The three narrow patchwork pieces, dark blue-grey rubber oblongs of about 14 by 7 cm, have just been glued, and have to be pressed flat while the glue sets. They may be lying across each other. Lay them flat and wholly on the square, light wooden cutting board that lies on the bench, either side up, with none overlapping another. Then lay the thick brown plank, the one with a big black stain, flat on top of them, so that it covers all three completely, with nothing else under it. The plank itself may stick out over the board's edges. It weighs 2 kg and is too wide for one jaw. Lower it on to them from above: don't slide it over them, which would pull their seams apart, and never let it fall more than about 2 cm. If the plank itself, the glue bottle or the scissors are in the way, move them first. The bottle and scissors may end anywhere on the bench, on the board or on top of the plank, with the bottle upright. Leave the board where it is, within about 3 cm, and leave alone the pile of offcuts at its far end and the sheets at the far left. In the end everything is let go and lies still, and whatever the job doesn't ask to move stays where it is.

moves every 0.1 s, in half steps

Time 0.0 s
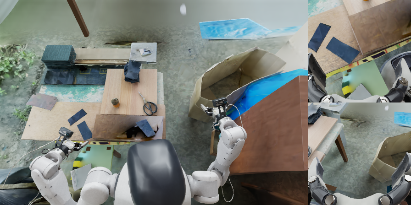C565 R586730361474529592596498527127e599777259 L393751311532558575591501460126e404755204

L510504514500496500462
L521508527500494500462
L548512550500490500475e491494503
L563518569498486499493e479490506
L579526576496488499500
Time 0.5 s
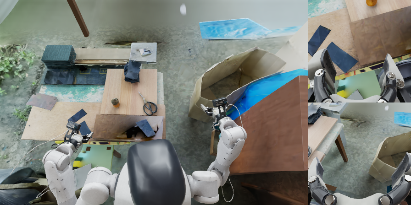C565 R586730361474529592596498527127e599777259 L400755323522559577596501471089e401755208

L583526584498486499500
L589524586498486499500
L591522586498486499500e441494583
L588524587498486499500e438488600
L585530584498488499500
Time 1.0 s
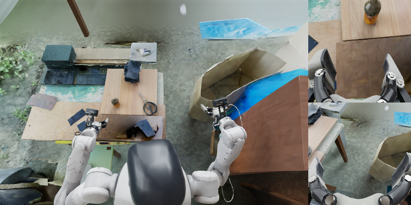C565 R586730361474529592596498527127e599777259 L418762345507561579600500491089e390756228

L575534583498490499500
L569534582498490499500
L553536579498492499500
L542540575498496499500
L523534555
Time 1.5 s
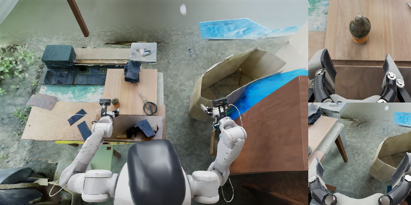C565 R586730361474529592596498527127e599777259 L430770363500562579600500499089e390758252

L510526536
L502512520
L500504506
hold
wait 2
L502510515
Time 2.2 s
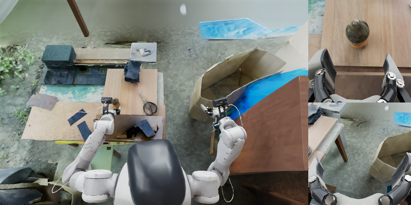C565 R586730361474529592596498527127e599777259 L431774368501562579600500499089e392760256

L500520527
L500536542
L500544554
L500540548498500499485
L501532538500500500485
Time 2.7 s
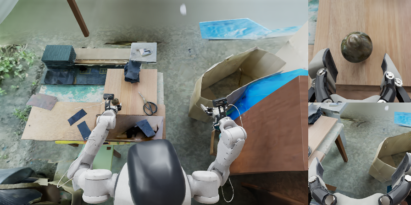C565 R586730361474529592596498527127e599777259 L431781378501562579600500499083e396762261

L501524532500500500491
L501522523
L500510515500500500460
L503504505500500500460
L502500501500500500460
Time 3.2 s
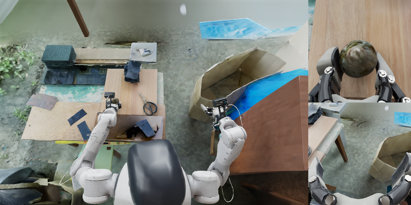C565 R586730361474529592596498527127e599777259 L431785383501562579600500499057e399763264

L502500501500500500460
L502500501500500500460
L502500501500500500460
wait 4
L499482504
L498464508
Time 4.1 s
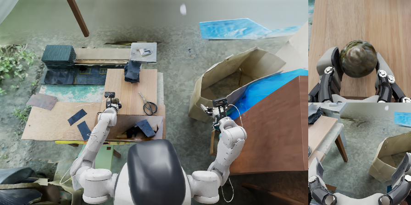C565 R586730361474529592596498527127e599777259 L431784383501563578600500499057e399763266

L486454546502498501490
L471454581502496501490
L466472605502494501490
L463488614502494501490
L463498614500494500490
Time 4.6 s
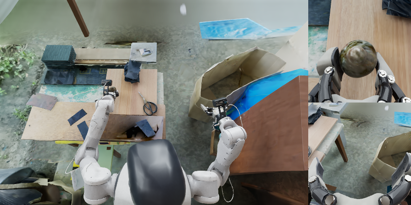C565 R586730361474529592596498527127e599777259 L424778406498562578600501502057e405757282

L461496614500494500490
L468498599501494498490
L471502581501494498490
L481508557
L485512542
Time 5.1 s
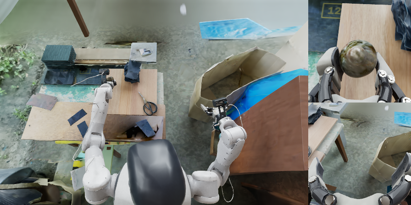C565 R586730361474529592596498527127e599777259 L418780426496562578600500506057e414748298

L491522524
L495530511
L499526504
L499516502
L499506502502500501528
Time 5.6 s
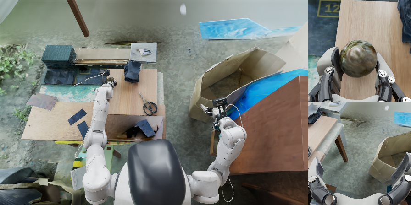C565 R586730361474529592596498527127e599777259 L417785429495562578600500506059e417747301

L499500502502500501528
L500500500500500500523
L501502498500500500506
hold
hold
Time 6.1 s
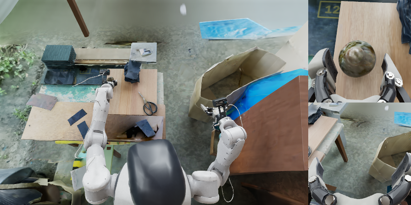C565 R586730361474529592596498527127e599777259 L417785429495562579600500506084e416747300

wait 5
L501488484
L502478467
L502456438
L503442413
L497440399498498499500
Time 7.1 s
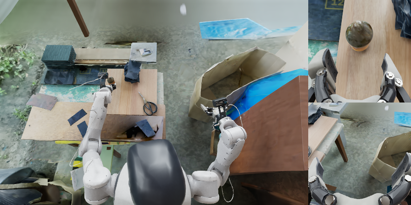C565 R586730361474529592596498527127e599777259 L417776414494563578600500507084e408753290

L491448391492496498500
L472468387483490495500
L455484388474486490500
L444498389468482488500
L439500392467480490500
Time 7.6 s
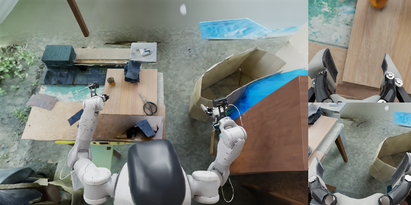C565 R586730361474529592596498527127e599777259 L408772384492579560598495520084e394752277

L439504392466480490500
L436504393466478490500e399396448
L429504391464478493500
L429504391464480495500
L433506390463480491500
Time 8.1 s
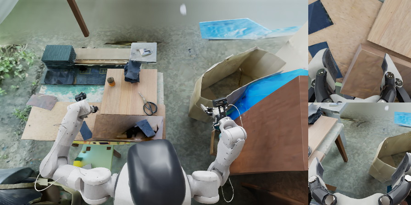C565 R586730361474529592596498527127e599777259 L395774358494594533592493538084e376732265

L431506389463480491500
L433514398466480494500
L437524404470480495500
L456538424476486495500
L466544448482490497500
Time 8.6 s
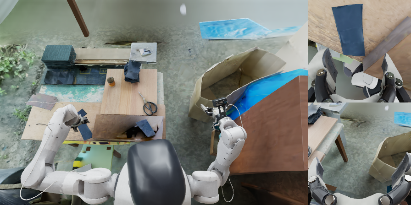C565 R586730361474529592596498527127e599777259 L381778334499600505584498554084e370714253

L480554469489494497500
L487560481494496498500e501498498
L497556489e499500502
L496546493
L498522499
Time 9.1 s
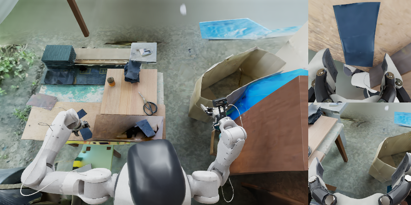C565 R586730361474529592596498527127e599777259 L379792329500600500583500556084e369714253

L502508499
hold
hold
L500504500
L500508500
L500510500
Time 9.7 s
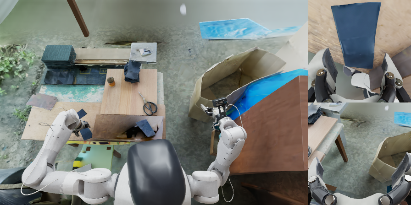C565 R586730361474529592596498527127e599777259 L379793330500600500583500556084e370715253

L500510500
L500508500
L500508500
L498508499
L498508499
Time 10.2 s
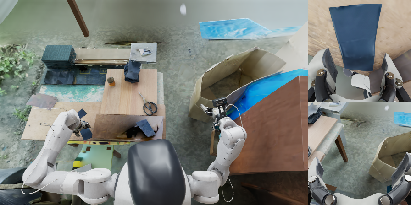C565 R586730361474529592596498527127e599777259 L379795330500600500583500556084e370716254

L500508500
L500508500
L500510500e499490504
L498508499e499488504
L494502498
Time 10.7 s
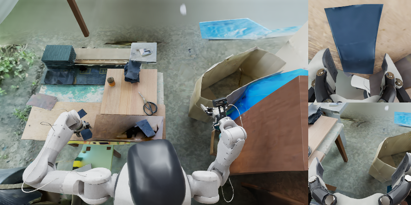C565 R586730361474529592596498527127e599777259 L379797329501600500583500556084e370715254

L496504501
L498504501
L500500500
L500500500
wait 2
L498498499500500500485
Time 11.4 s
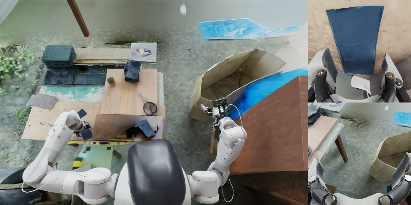C565 R586730361474529592596498527127e599777259 L379797330500600500583500556082e370715254

L498496499500500500485
L500498500500500500477
L500498500500500500484
L501500498500500500491
L502500499500500500495
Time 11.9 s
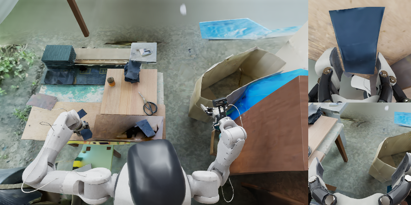C565 R586730361474529592596498527127e599777259 L378797330500600500583500556062e370715254

L501500498498500499495
L501500498498500499495
L500500500500500500505
hold
hold
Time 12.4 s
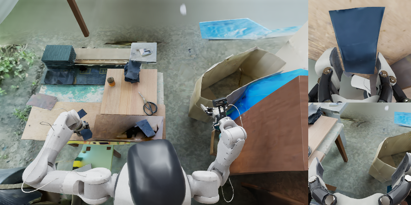C565 R586730361474529592596498527127e599777259 L378797330500600500583500556062e370715254

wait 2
L495482503500500500490
L492464506
L483430528
L480406546
L497402570504504499490
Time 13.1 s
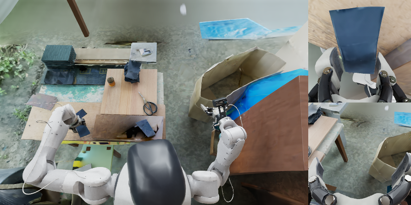C565 R586730361474529592596498527127e599777259 L376784334500600498583501556062e371714258

L514406584505508497490
L545426591502518501490e524436587
L571436603503528503490e534442602
L593452608503534505490e543456607
L594472596505534506490
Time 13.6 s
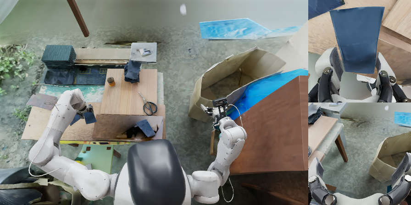C565 R586730361474529592596498527127e599777259 L392773354500600499592500538062e377705278

L593492578502532501490
L594496575500530500490
L597498573500530500490
L597498573502530499490
L586508568502526499490e575490569
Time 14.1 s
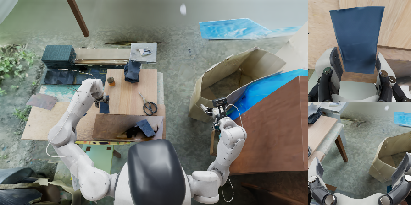C565 R586730361474529592596498527127e599777259 L416773373501600499599499511062e392705298

L579518564502522501490e579492562
L549528546501516504490
L536532532500510500490
L519542518
L519548514500504500490
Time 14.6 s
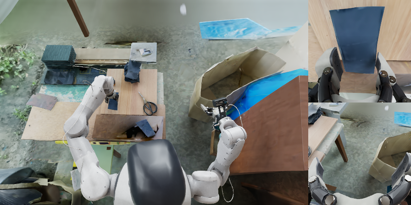C565 R586730361474529592596498527127e599777259 L427782382500600500600500500062e406707308

L512552508e523512513
L506552506e520512510
L496544505
L501538502
L504522501500500500514
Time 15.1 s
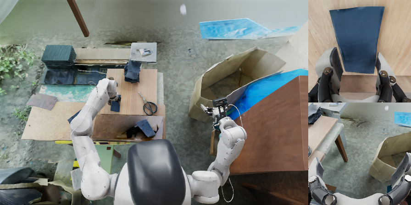C565 R586730361474529592596498527127e599777259 L429793383500600500600500499063e410711310

L502508501500500500514
L501500502501500498510
hold
Le504490501
Le504490501
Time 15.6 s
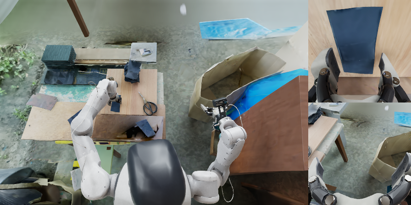C565 R586730361474529592596498527127e599777259 L429794383501600499600499499074e410711310

L497496503
hold
hold
hold
hold
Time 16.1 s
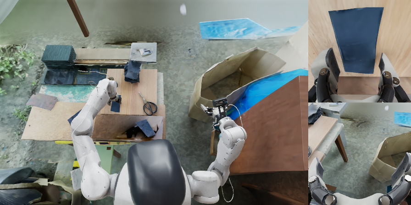C565 R586730361474529592596498527127e599777259 L429794383501600499600499499074e410711310

hold
hold
hold
L496482499
L493464496500502500500
L453462482500512500500
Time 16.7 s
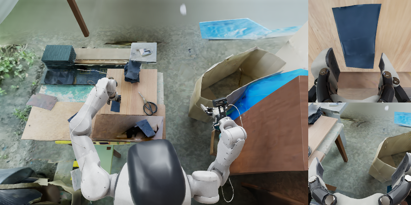C565 R586730361474529592596498527127e599777259 L428789382501600500600499496074e408708308

L418468469500522500500
L391484459499524502500
L390494456499528502500
L388500456500530500500
L388500456500528500500
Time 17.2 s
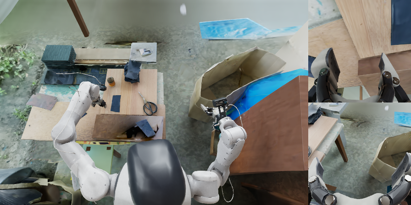C565 R586730361474529592596498527127e599777259 L401786372500600500595500469074e392705297

L388500456500528500500
L388502456500528500500
L386502455500526500500
L386500455500526500500
L394506457499524502500
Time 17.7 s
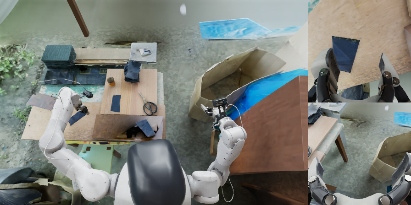C565 R586730361474529592596498527127e599777259 L373786362500600500583500444074e382704287

L401512462499522502500
L426522467500516500500
L443530474500510500500
L470536482
L486540490
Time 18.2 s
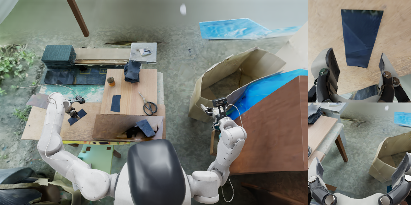C565 R586730361474529592596498527127e599777259 L359792357500600501575500434074e380707284

L497526495
L499510496
L497502497
L499502498
L499502498
L499502498
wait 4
L498508499
L499516498
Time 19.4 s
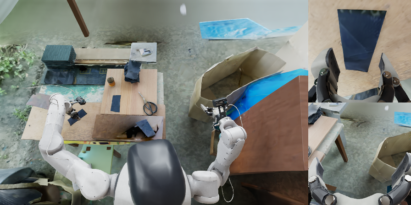C565 R586730361474529592596498527127e599777259 L358795356500600500575500434074e381708284

L500516500
L502512501
L502504501498500499488
L502500501498500499488
L502500501498500499479
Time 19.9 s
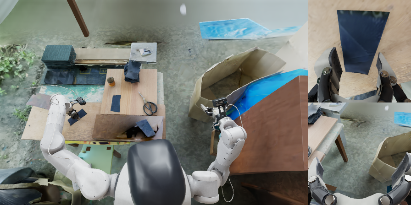C565 R586730361474529592596498527127e599777259 L358797356500600500576500435062e381709285

L502502499500500500485
L504502499500502500491
L504502499500502500494
L504504499498500499494
L504504499499500498494
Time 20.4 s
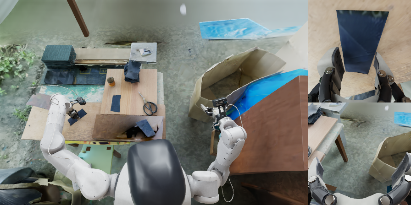C565 R586730361474529592596498527127e599777259 L358796356500600500576500435056e381709285

L502504499501502498504
L502502499
L504502499
L504504499
L502504499
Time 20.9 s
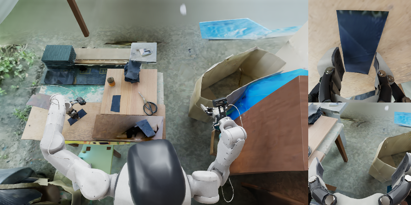C565 R586730361474529592596498527127e599777259 L358796356500600500575500434056e381708285

L502482499498500499490
L502460499
L520424508502496501460
L539400516502490501460
L582420531502484499460
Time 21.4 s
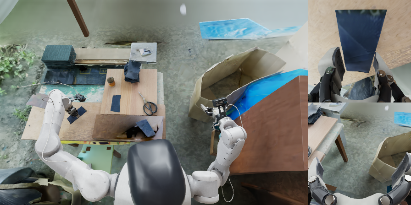C565 R586730361474529592596498527127e599777259 L364783357500600498580499440054e380704283

L609452539504478499490
L626478538502478499490
L628488539502478499490
L629494537500478500490
L629496537500478500490
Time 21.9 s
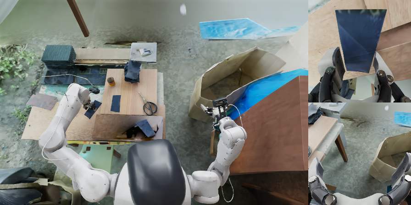C565 R586730361474529592596498527127e599777259 L395779366500600499592500461054e386701290

L628496539500476500490
L627496536500476500490
L627498535500476500490
L625498536501474498490
L625498536501474498490
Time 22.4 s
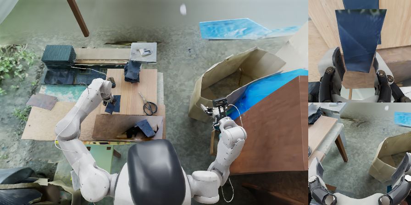C565 R586730361474529592596498527127e599777259 L428779375500600499599500485053e400701303

L625498536500476500490
L615508533500478500490
L602516529500480500490
L569526521500486500490
L548532515501492498490
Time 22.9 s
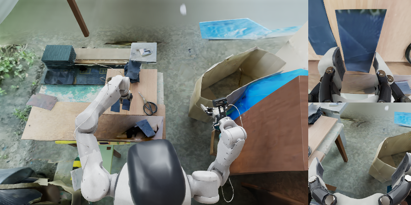C565 R586730361474529592596498527127e599777259 L452783382500600499600500501053e418705313

L524542509501492498490
L517548505
L508546500e517514505
L504540499e513510504
L493520502501500502515
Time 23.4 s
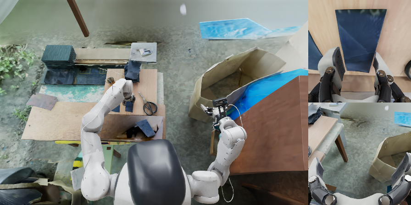C565 R586730361474529592596498527127e599777259 L455793382500600500600500504054e423709314

L498506501500500500515
L502500501500500500512
hold
hold
hold
L502480501
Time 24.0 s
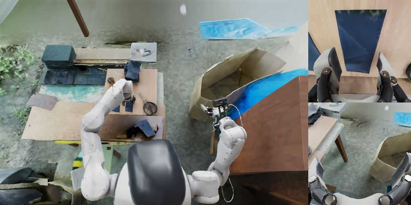C565 R586730361474529592596498527127e599777259 L455793382500600499600500504067e423709314

L502460501
L530440511506486500485
L559432518513474500485
L600452522518466497491
L618476525520458498500
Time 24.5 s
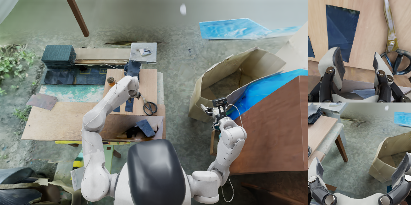C565 R586730361474529592596498527127e599777259 L468782386499600509596499527053e428704315

L607498518517464499500
L592510513515470498500
L550524509509482498500
L511528518508486507500e546484501
L492516514506496508500
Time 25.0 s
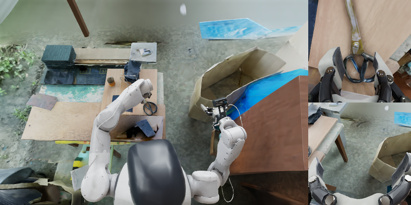C565 R586730361474529592596498527127e599777259 L485786389498599517590495544053e441703316

L494502506
hold
hold
hold
hold
hold
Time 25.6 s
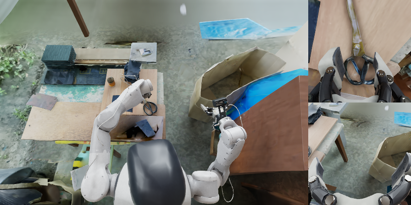C565 R586730361474529592596498527127e599777259 L484787389497598518590495544053e442704316

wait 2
L502510501
L502520501
L503528497498502499494
L506530495498504499494
L503526497
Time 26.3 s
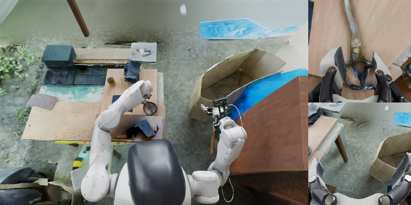C565 R586730361474529592596498527127e599777259 L484791389498598518590494543047e442706317

L501522496e515498500
L501512498500500500460e513492500
L493502504503502505460
L499500502501500502467
L502500501500500500473
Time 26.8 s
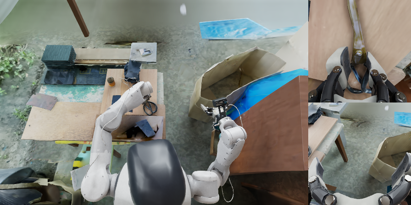C565 R586730361474529592596498527127e599777259 L484793389498598518590494543028e444705317

L502500501500502500473
L502500499500500500473
hold
hold
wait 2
L501480502500504500490
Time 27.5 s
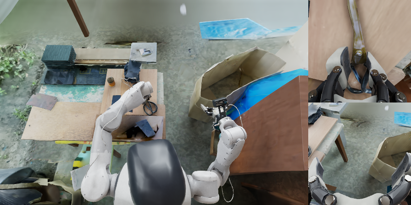C565 R586730361474529592596498527127e599777259 L485793389498598517590495542028e443704316

L499458504500506500490
L484434510502508501490
L472424510502512501490
L465434512501510502490
L468452509501508502490
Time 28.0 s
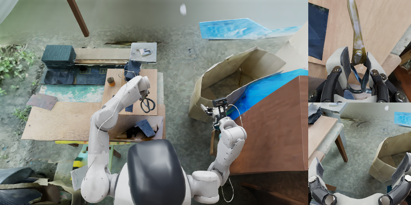C565 R586730361474529592596498527127e599777259 L481778390499599517594495534028e441695315

L479476506
L488490505e499486498
L496498501
L495498503
hold
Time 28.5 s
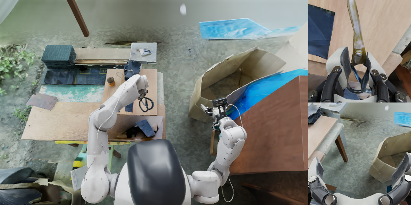C565 R586730361474529592596498527127e599777259 L479776390499598517594495533028e439692315

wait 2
L480500498
L458500494
L419500490
L394500485
L376500481
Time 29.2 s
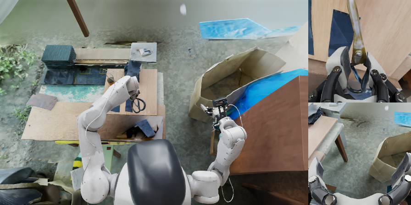C565 R586730361474529592596498527127e599777259 L462776388499598518594495532028e426689312

L375500477
L373500476
L373500478
L373500478
L373502476
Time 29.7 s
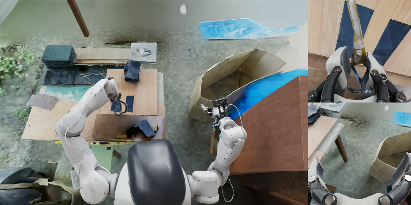C565 R586730361474529592596498527127e599777259 L430776383499598518595495532028e406685303

L373502476e424512454
L373502476e429520453
L379504478
L377502477
L371500478
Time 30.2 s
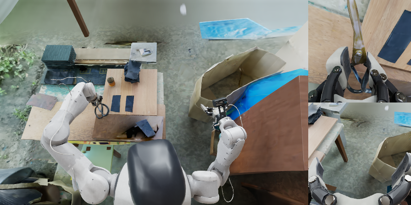C565 R586730361474529592596498527127e599777259 L399777377499598518595495531028e391688293

L368500479
L368502479e462530467
L369502477e466536473
L383510479
L389512481
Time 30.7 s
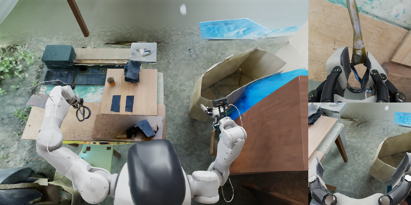C565 R586730361474529592596498527127e599777259 L367777372499598518595495531028e384694287

L413528484
L435540487
L469554491
L489560497
L499562498
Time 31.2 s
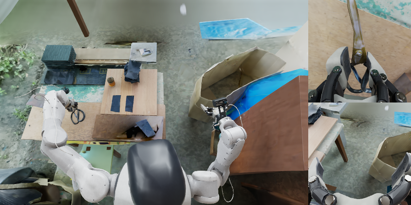C565 R586730361474529592596498527127e599777259 L356788370499598518594495533028e385701290

L499558498e502538507
L499540496e499530502
L502526499
L496512499501500498523
L499506498501500498523
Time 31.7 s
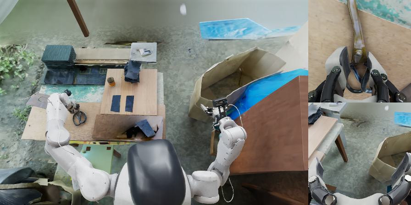C565 R586730361474529592596498527127e599777259 L356795370499598518594495532038e386707291

L501504498500500500519
L501504498500500500505
L499502498
L497502497
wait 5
L500480500
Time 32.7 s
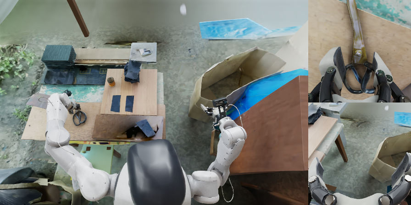C565 R586730361474529592596498527127e599777259 L356795370500598518594495532050e385706290

L500458500
L517422499500498500532
L533400495500498500532
L577422488501498498519
L611456477499496498500
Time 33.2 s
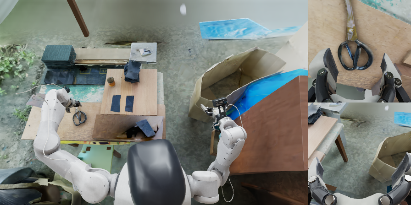C565 R586730361474529592596498527127e599777259 L365779367498599516593496537081e381697283

L633480469495498496500e477494458
L631488469497496497500e482506469
L635492470497496495500
L633494467497496497500
L631490469496496499500
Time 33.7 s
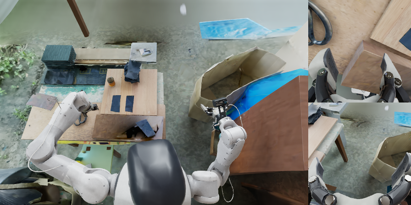C565 R586730361474529592596498527127e599777259 L397777358499599512590496544081e378695278

L629490466496496499500
L631490469496496499500e510508522
L629494466496498499500e531464535
L632496465497498497500
L617492465496496505500
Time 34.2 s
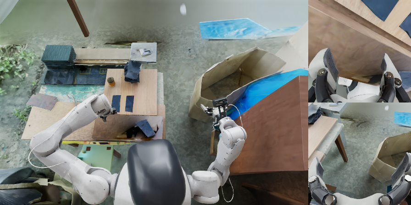C565 R586730361474529592596498527127e599777259 L430775350502600508587494550081e386686285

L615492464496492507500e598394551
L620492461494494506500e600416549
L622492462494494505500e597440546
L619494465497496503500
L619494467498496501500
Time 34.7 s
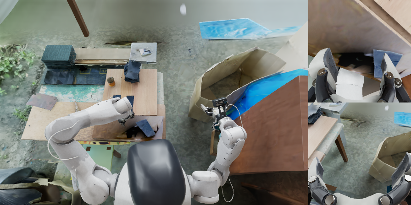C565 R586730361474529592596498527127e599777259 L461774340501600503582498558081e409670296

L624494464496498501500
L616500468498498501500e617462521
L606504474499496502500e622462510
L572518484
L549532490499500502500
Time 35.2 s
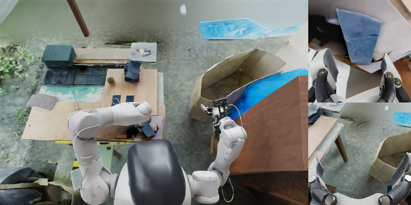C565 R586730361474529592596498527127e599777259 L487776333501600501579499561081e432664301

L526540491
L510542495e544504507
L501526498e534496498
L493506502
L499498504
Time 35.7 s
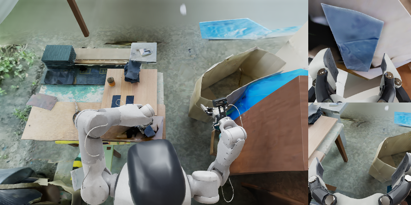C565 R586730361474529592596498527127e599777259 L489782333501600499579500561081e439666303

hold
hold
L500506500
L500512500
L501514498
L499512498e525494495
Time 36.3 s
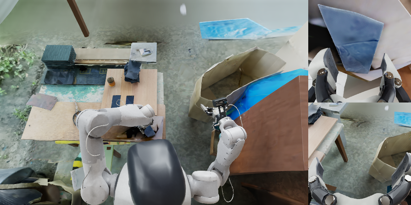C565 R586730361474529592596498527127e599777259 L490784332501600499579499561081e440666303

L498506499502500501490e526488491
L496498501501500502490
L498498499499500502480
L501498498500500500485
L500498500500500500492e512492493
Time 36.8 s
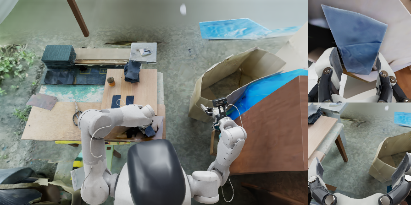C565 R586730361474529592596498527127e599777259 L489784333501600500579500561063e443665302

L500498500500500500495e514492494
hold
hold
L501500498500500500506
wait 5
L499482502500500500490
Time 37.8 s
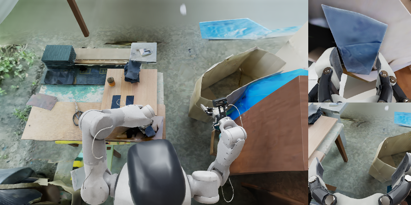C565 R586730361474529592596498527127e599777259 L489784332500600500579500561062e444664301

L499464502
L494454542500512500490
L489454576500524500490
L486472609501524496490e496526522
L486490615499528496490e517538528
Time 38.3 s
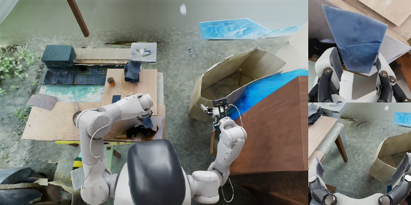C565 R586730361474529592596498527127e599777259 L487775348501600499589500545062e442666303

L476500620502530501490
L480502621502530501490
L481512611500528500490
L481520603502524501490
L483532576502516501490
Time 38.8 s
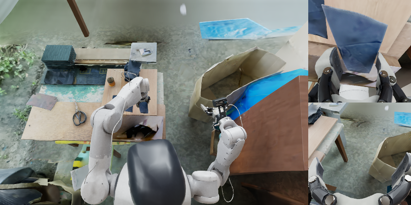C565 R586730361474529592596498527127e599777259 L482777375500600500598500519062e450682311

L488536553502510501490
L493544531500508500490
L496546522
L497550511
L498552506500502500490
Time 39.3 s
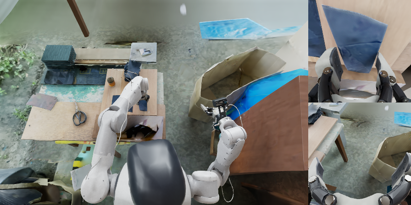C565 R586730361474529592596498527127e599777259 L480787382501600500599499514062e453695314

L499548502e493540508
L498540499e492536506
L502522499499498498514
L498510501500498500514
L499502502500498500510
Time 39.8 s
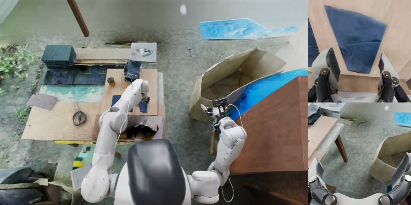C565 R586730361474529592596498527127e599777259 L480793382500600500599500513074e452700315

hold
hold
hold
hold
hold
hold
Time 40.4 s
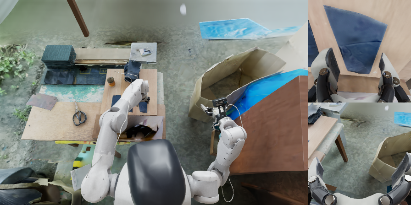C565 R586730361474529592596498527127e599777259 L480794382500600500599500514075e451699315

R482510490492498500471 L496482499
R465518483485496502471 L492466498
R434530470472492502482e552466488 L458452485506498495523
R410542458462490501500e571448494 L428452468511498491523
R400554451455488497500 L404460450510496488514
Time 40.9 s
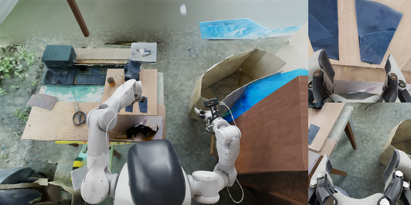C565 R572738353469549581595509531099e608769259 L470786378504600505599496515096e438686312

R394554449452488500500 L403470441510498486500e355430456
R394552449452488500500e581388529 L398476442510496486500e352454445
R399554448452488498500e559390545 L405478442509496484500
R402554449451488498500 L402478443511498485500
R400552451452488498500 L396480443512496487500
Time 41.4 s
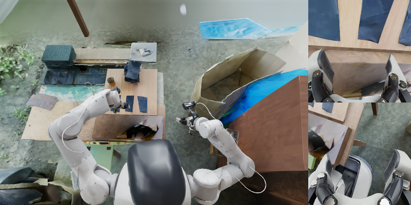C565 R544752340460578548591526533099e621747271 L444780365515598516597483515098e405675296

R398550450452488500500 L398480444512494487500e380504401
R398552450452486500500 L400480445513494485500e381520389
R399552453454488501500 L402480445512494483500
R399554453454490501500 L402482445511496485500
R413558457460490500500 L406484451512494487500
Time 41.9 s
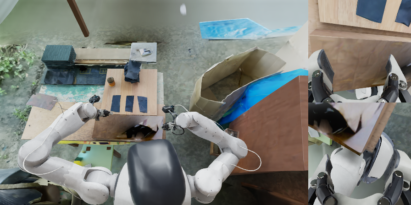C565 R518766327456589507587541527099e612740290 L417776351524593528594471516098e380680269

R427562465468492501500 L414486453510494486500e427598369
R454556478481496501500e476510518 L445494469508496488500e448598403
R478550489492498500500e497498503 L476502489508496488500
R498528499 L491500495504500495500
R502510499
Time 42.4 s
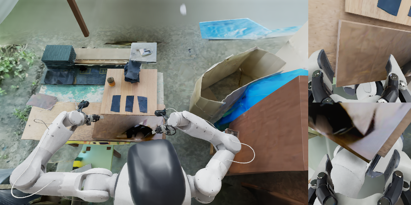C565 R509776323455589495586544525099e606742294 L406776345529590533592464516098e370696251

L501496502
hold
hold
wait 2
Le505476506
Le512448514
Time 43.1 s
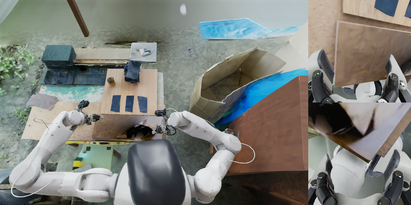C565 R510776323455589495586544525099e606742294 L406775346531589533591463516098e371693252

L496502499e519436520
L497504497e524432524
L499502498e529428528
Le536422532
hold
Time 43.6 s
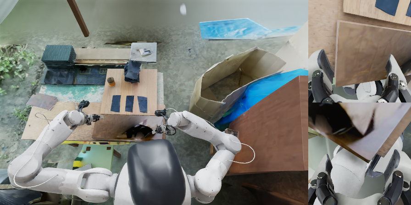C565 R510776323455589495586544525099e606742294 L406776345530590532592464515098e375681257

hold
L501498504
L501498504
hold
hold
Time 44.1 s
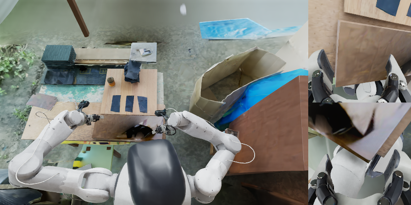C565 R510776323455589495586544525099e606742294 L406776345530590532592464516098e377678258

hold
hold
hold
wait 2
R496520499 L500516500502498501500
R494540498 L499532502
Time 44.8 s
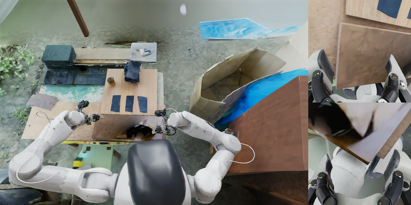C565 R509779323455589496586544525099e606743294 L405777346529589534592464516098e377678259

R495558496 L505550497
R495562496e504508493 L504558499
R493550496e503498497 L507548496
R496538499 L509534497
R492522500 L513520500
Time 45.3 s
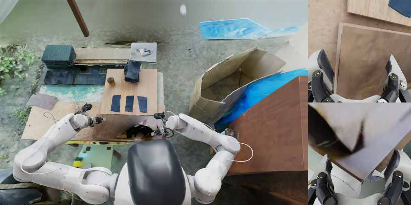C565 R508790323455589496586544525099e607746292 L407788346529590534592464516098e376682264

R487514496 L515514500
R484504497 L520504498501500498500
R482500497499498502500 L524500497501502496500
R482496497e495490511 L526496495
R481494494501496502500e495488511 L535494494500504494500
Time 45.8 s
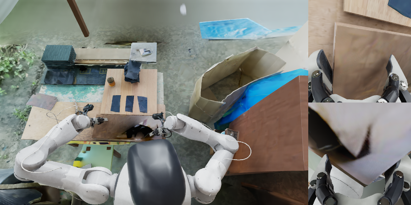C565 R505792323455589495586545524101e605746294 L409790346528589535592464517100e376683265

R485496493501494502500 L533494493498506491500
R485494493501494502500 L531494493498506491500
R485494493 L531494493500504494507
R485494493503496503507 L531494493500504494500
R485494493 L531494493500504492500
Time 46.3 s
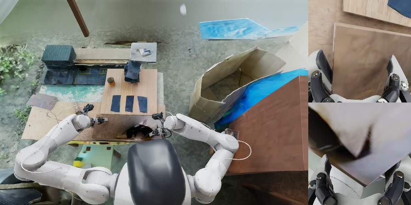C565 R505792323456589495586544524102e605745294 L409790346528590535592465517102e376683265

R485494493 L531494493498506491500
R485494493 L531494493498506491500
R485494493 L531494493500504494500
R487494494 L531494493500504494500
R487494494 L531494493500504492500
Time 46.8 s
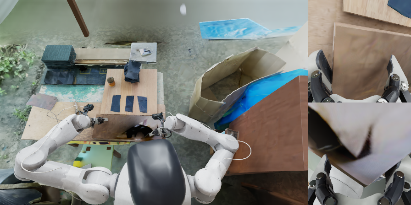C565 R505792323456589495586544524102e605745294 L409790346528590534592465517102e376683265

R485494493 L531494493498506491500
R485494493 L531494493498506491500
R487494494 L531494493500504494500
R487494494 L531494493500504494500
R485494493 L531494493500504492500
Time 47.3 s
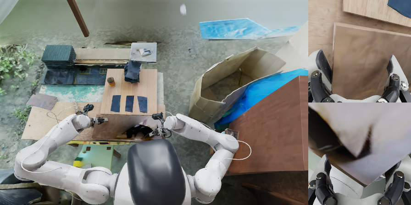C565 R505792323456589495586544524102e605745294 L409790346528590534592465517102e376683265

R485494493 L531494493498506491500
R487494494 L531494493498506491500
R487494494 L531494493500504492500
R485494493 L531494493500504494500
R485494493 L531494493500504494500
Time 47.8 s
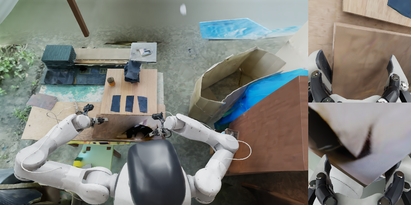C565 R505792323456589495586544524102e605745294 L409790346528590534592465517102e376683265

R487494494 L531494493498504491500
R487494494 L531494493498504491500
R485494493 L531494493500506492500
R481490492503494505500 L538490493501506490500
R478486491502492507500 L546486493499506489500
R477480493502492507500 L545482495501506490500
R476474495505494506500 L544476499501508490500
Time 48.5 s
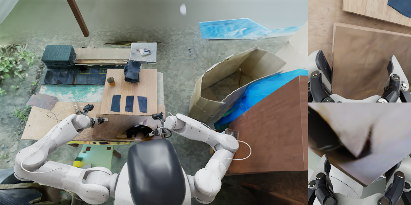C565 R505792323456589495586544524103e605745295 L409789345528590534592464517103e376683264

R478464496505494506500 L544464499502508488500
R479452494505492506500 L542454500503506490500
R478446497504492507500 L541452504503506490500
R477448501504494507500 L541454504501506490500
R474460523505494506500e487470523 L537466528501506490500
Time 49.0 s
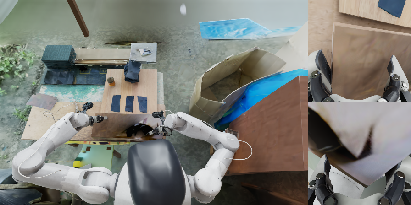C565 R505786324456589494586544524104e604742297 L409783347529590533592464517103e377681264

R471470546505492506500e479468529 L535476550503506490500
R471478568506490506500 L536480574505506491500
R470480579504492507500 L538482587503506490500
R468478586504492507500 L540480596503506490500
R465476588503492505500 L541480598503506490500
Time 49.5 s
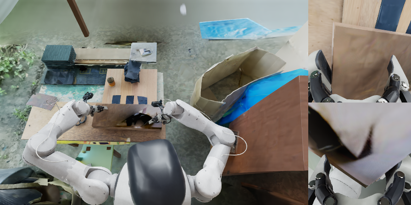C565 R504785345455589494586545525104e597736304 L408782366529589534591464518103e384681280

R461476586503492505500 L541482600503506490500
R459476586504490507500 L544480603505506491500
R459474580502490509500e433462536 L546480597505506491500
R457474573502492507500e429460535 L547480592503508490500
R458474556504492507500 L548484575503508490500
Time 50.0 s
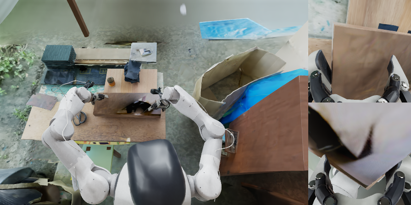C565 R503785368455589494585545527104e583730312 L406782388528590534591464519103e395688297

R455476539502492509500 L550486561505506491500
R456484514502492507500 L552494537503506490500
R457492497502492507500 L552500522503508489500
R461492490502492509500 L550500513503506489500
R462492488502492507500e491486503 L547496510503506490500
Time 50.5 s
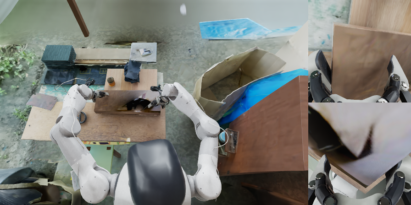C565 R502787373455589494585545527104e577729313 L406785393528589535591464519103e399694302

R472494489501494504500e495482503 L538494507502506492500
R484494491501494502500 L530498505500504494500
R495498496501498502500 L515498505501502496500
R505502497500500500500 L499500502500502500500
R517500499 L487496502
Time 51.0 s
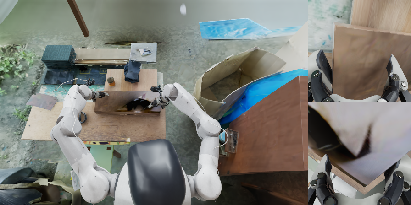C565 R503788373455589494585545527100e578728313 L405786393529589534591463518100e399695302

R527498500 L477494501500500500500
R520496502 L479496502
R506498500e506488500 L490498499500498500514
Re502488501
L499500498500498500494
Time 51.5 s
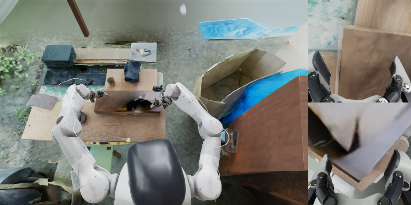C565 R506788373455589494585545527099e580726313 L403786393529589534591464519109e399695302

L498498499500498500487
L498498499500500500492
hold
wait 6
R502478499 L496478501
R509458498 L492458500
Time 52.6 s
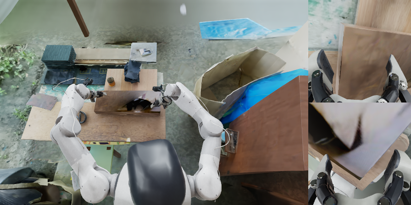C565 R507786373455589493585545527099e581725313 L402783393529589534591464519099e398693301

R517428493 L483428493
R520408483 L479410481
R519412466 L478414464
R520428449 L480428448
R516454455e546462480 L487454454
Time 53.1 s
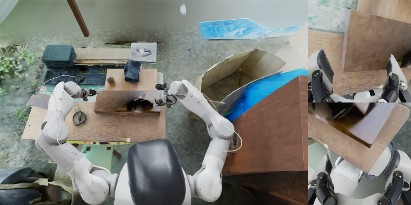C565 R511767364455589493585545527099e591717310 L396764385528590535591464519099e392682291

R507470469e530464484 L495470469
R510490486 L499488483
R506498495 L500496494
hold
hold
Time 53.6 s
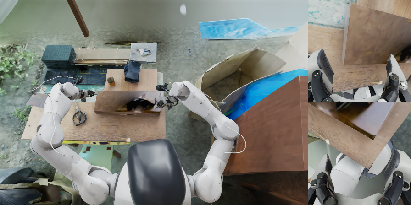C565 R512764361455589494585545528099e594713308 L396761382529589535591464519099e390679287

hold
hold
hold
hold
hold
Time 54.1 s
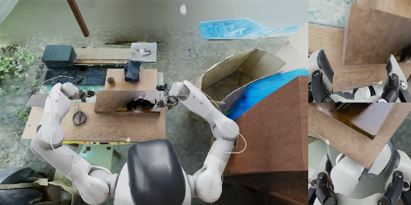C565 R512764362455589494585545527099e594713308 L396762382529589535591464519099e390679287

hold
hold
hold
hold
hold
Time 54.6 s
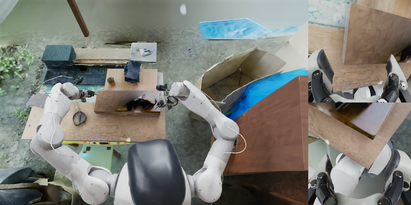C565 R512764362455589494585545527099e594713308 L396762382529589535591464519099e390679287

done
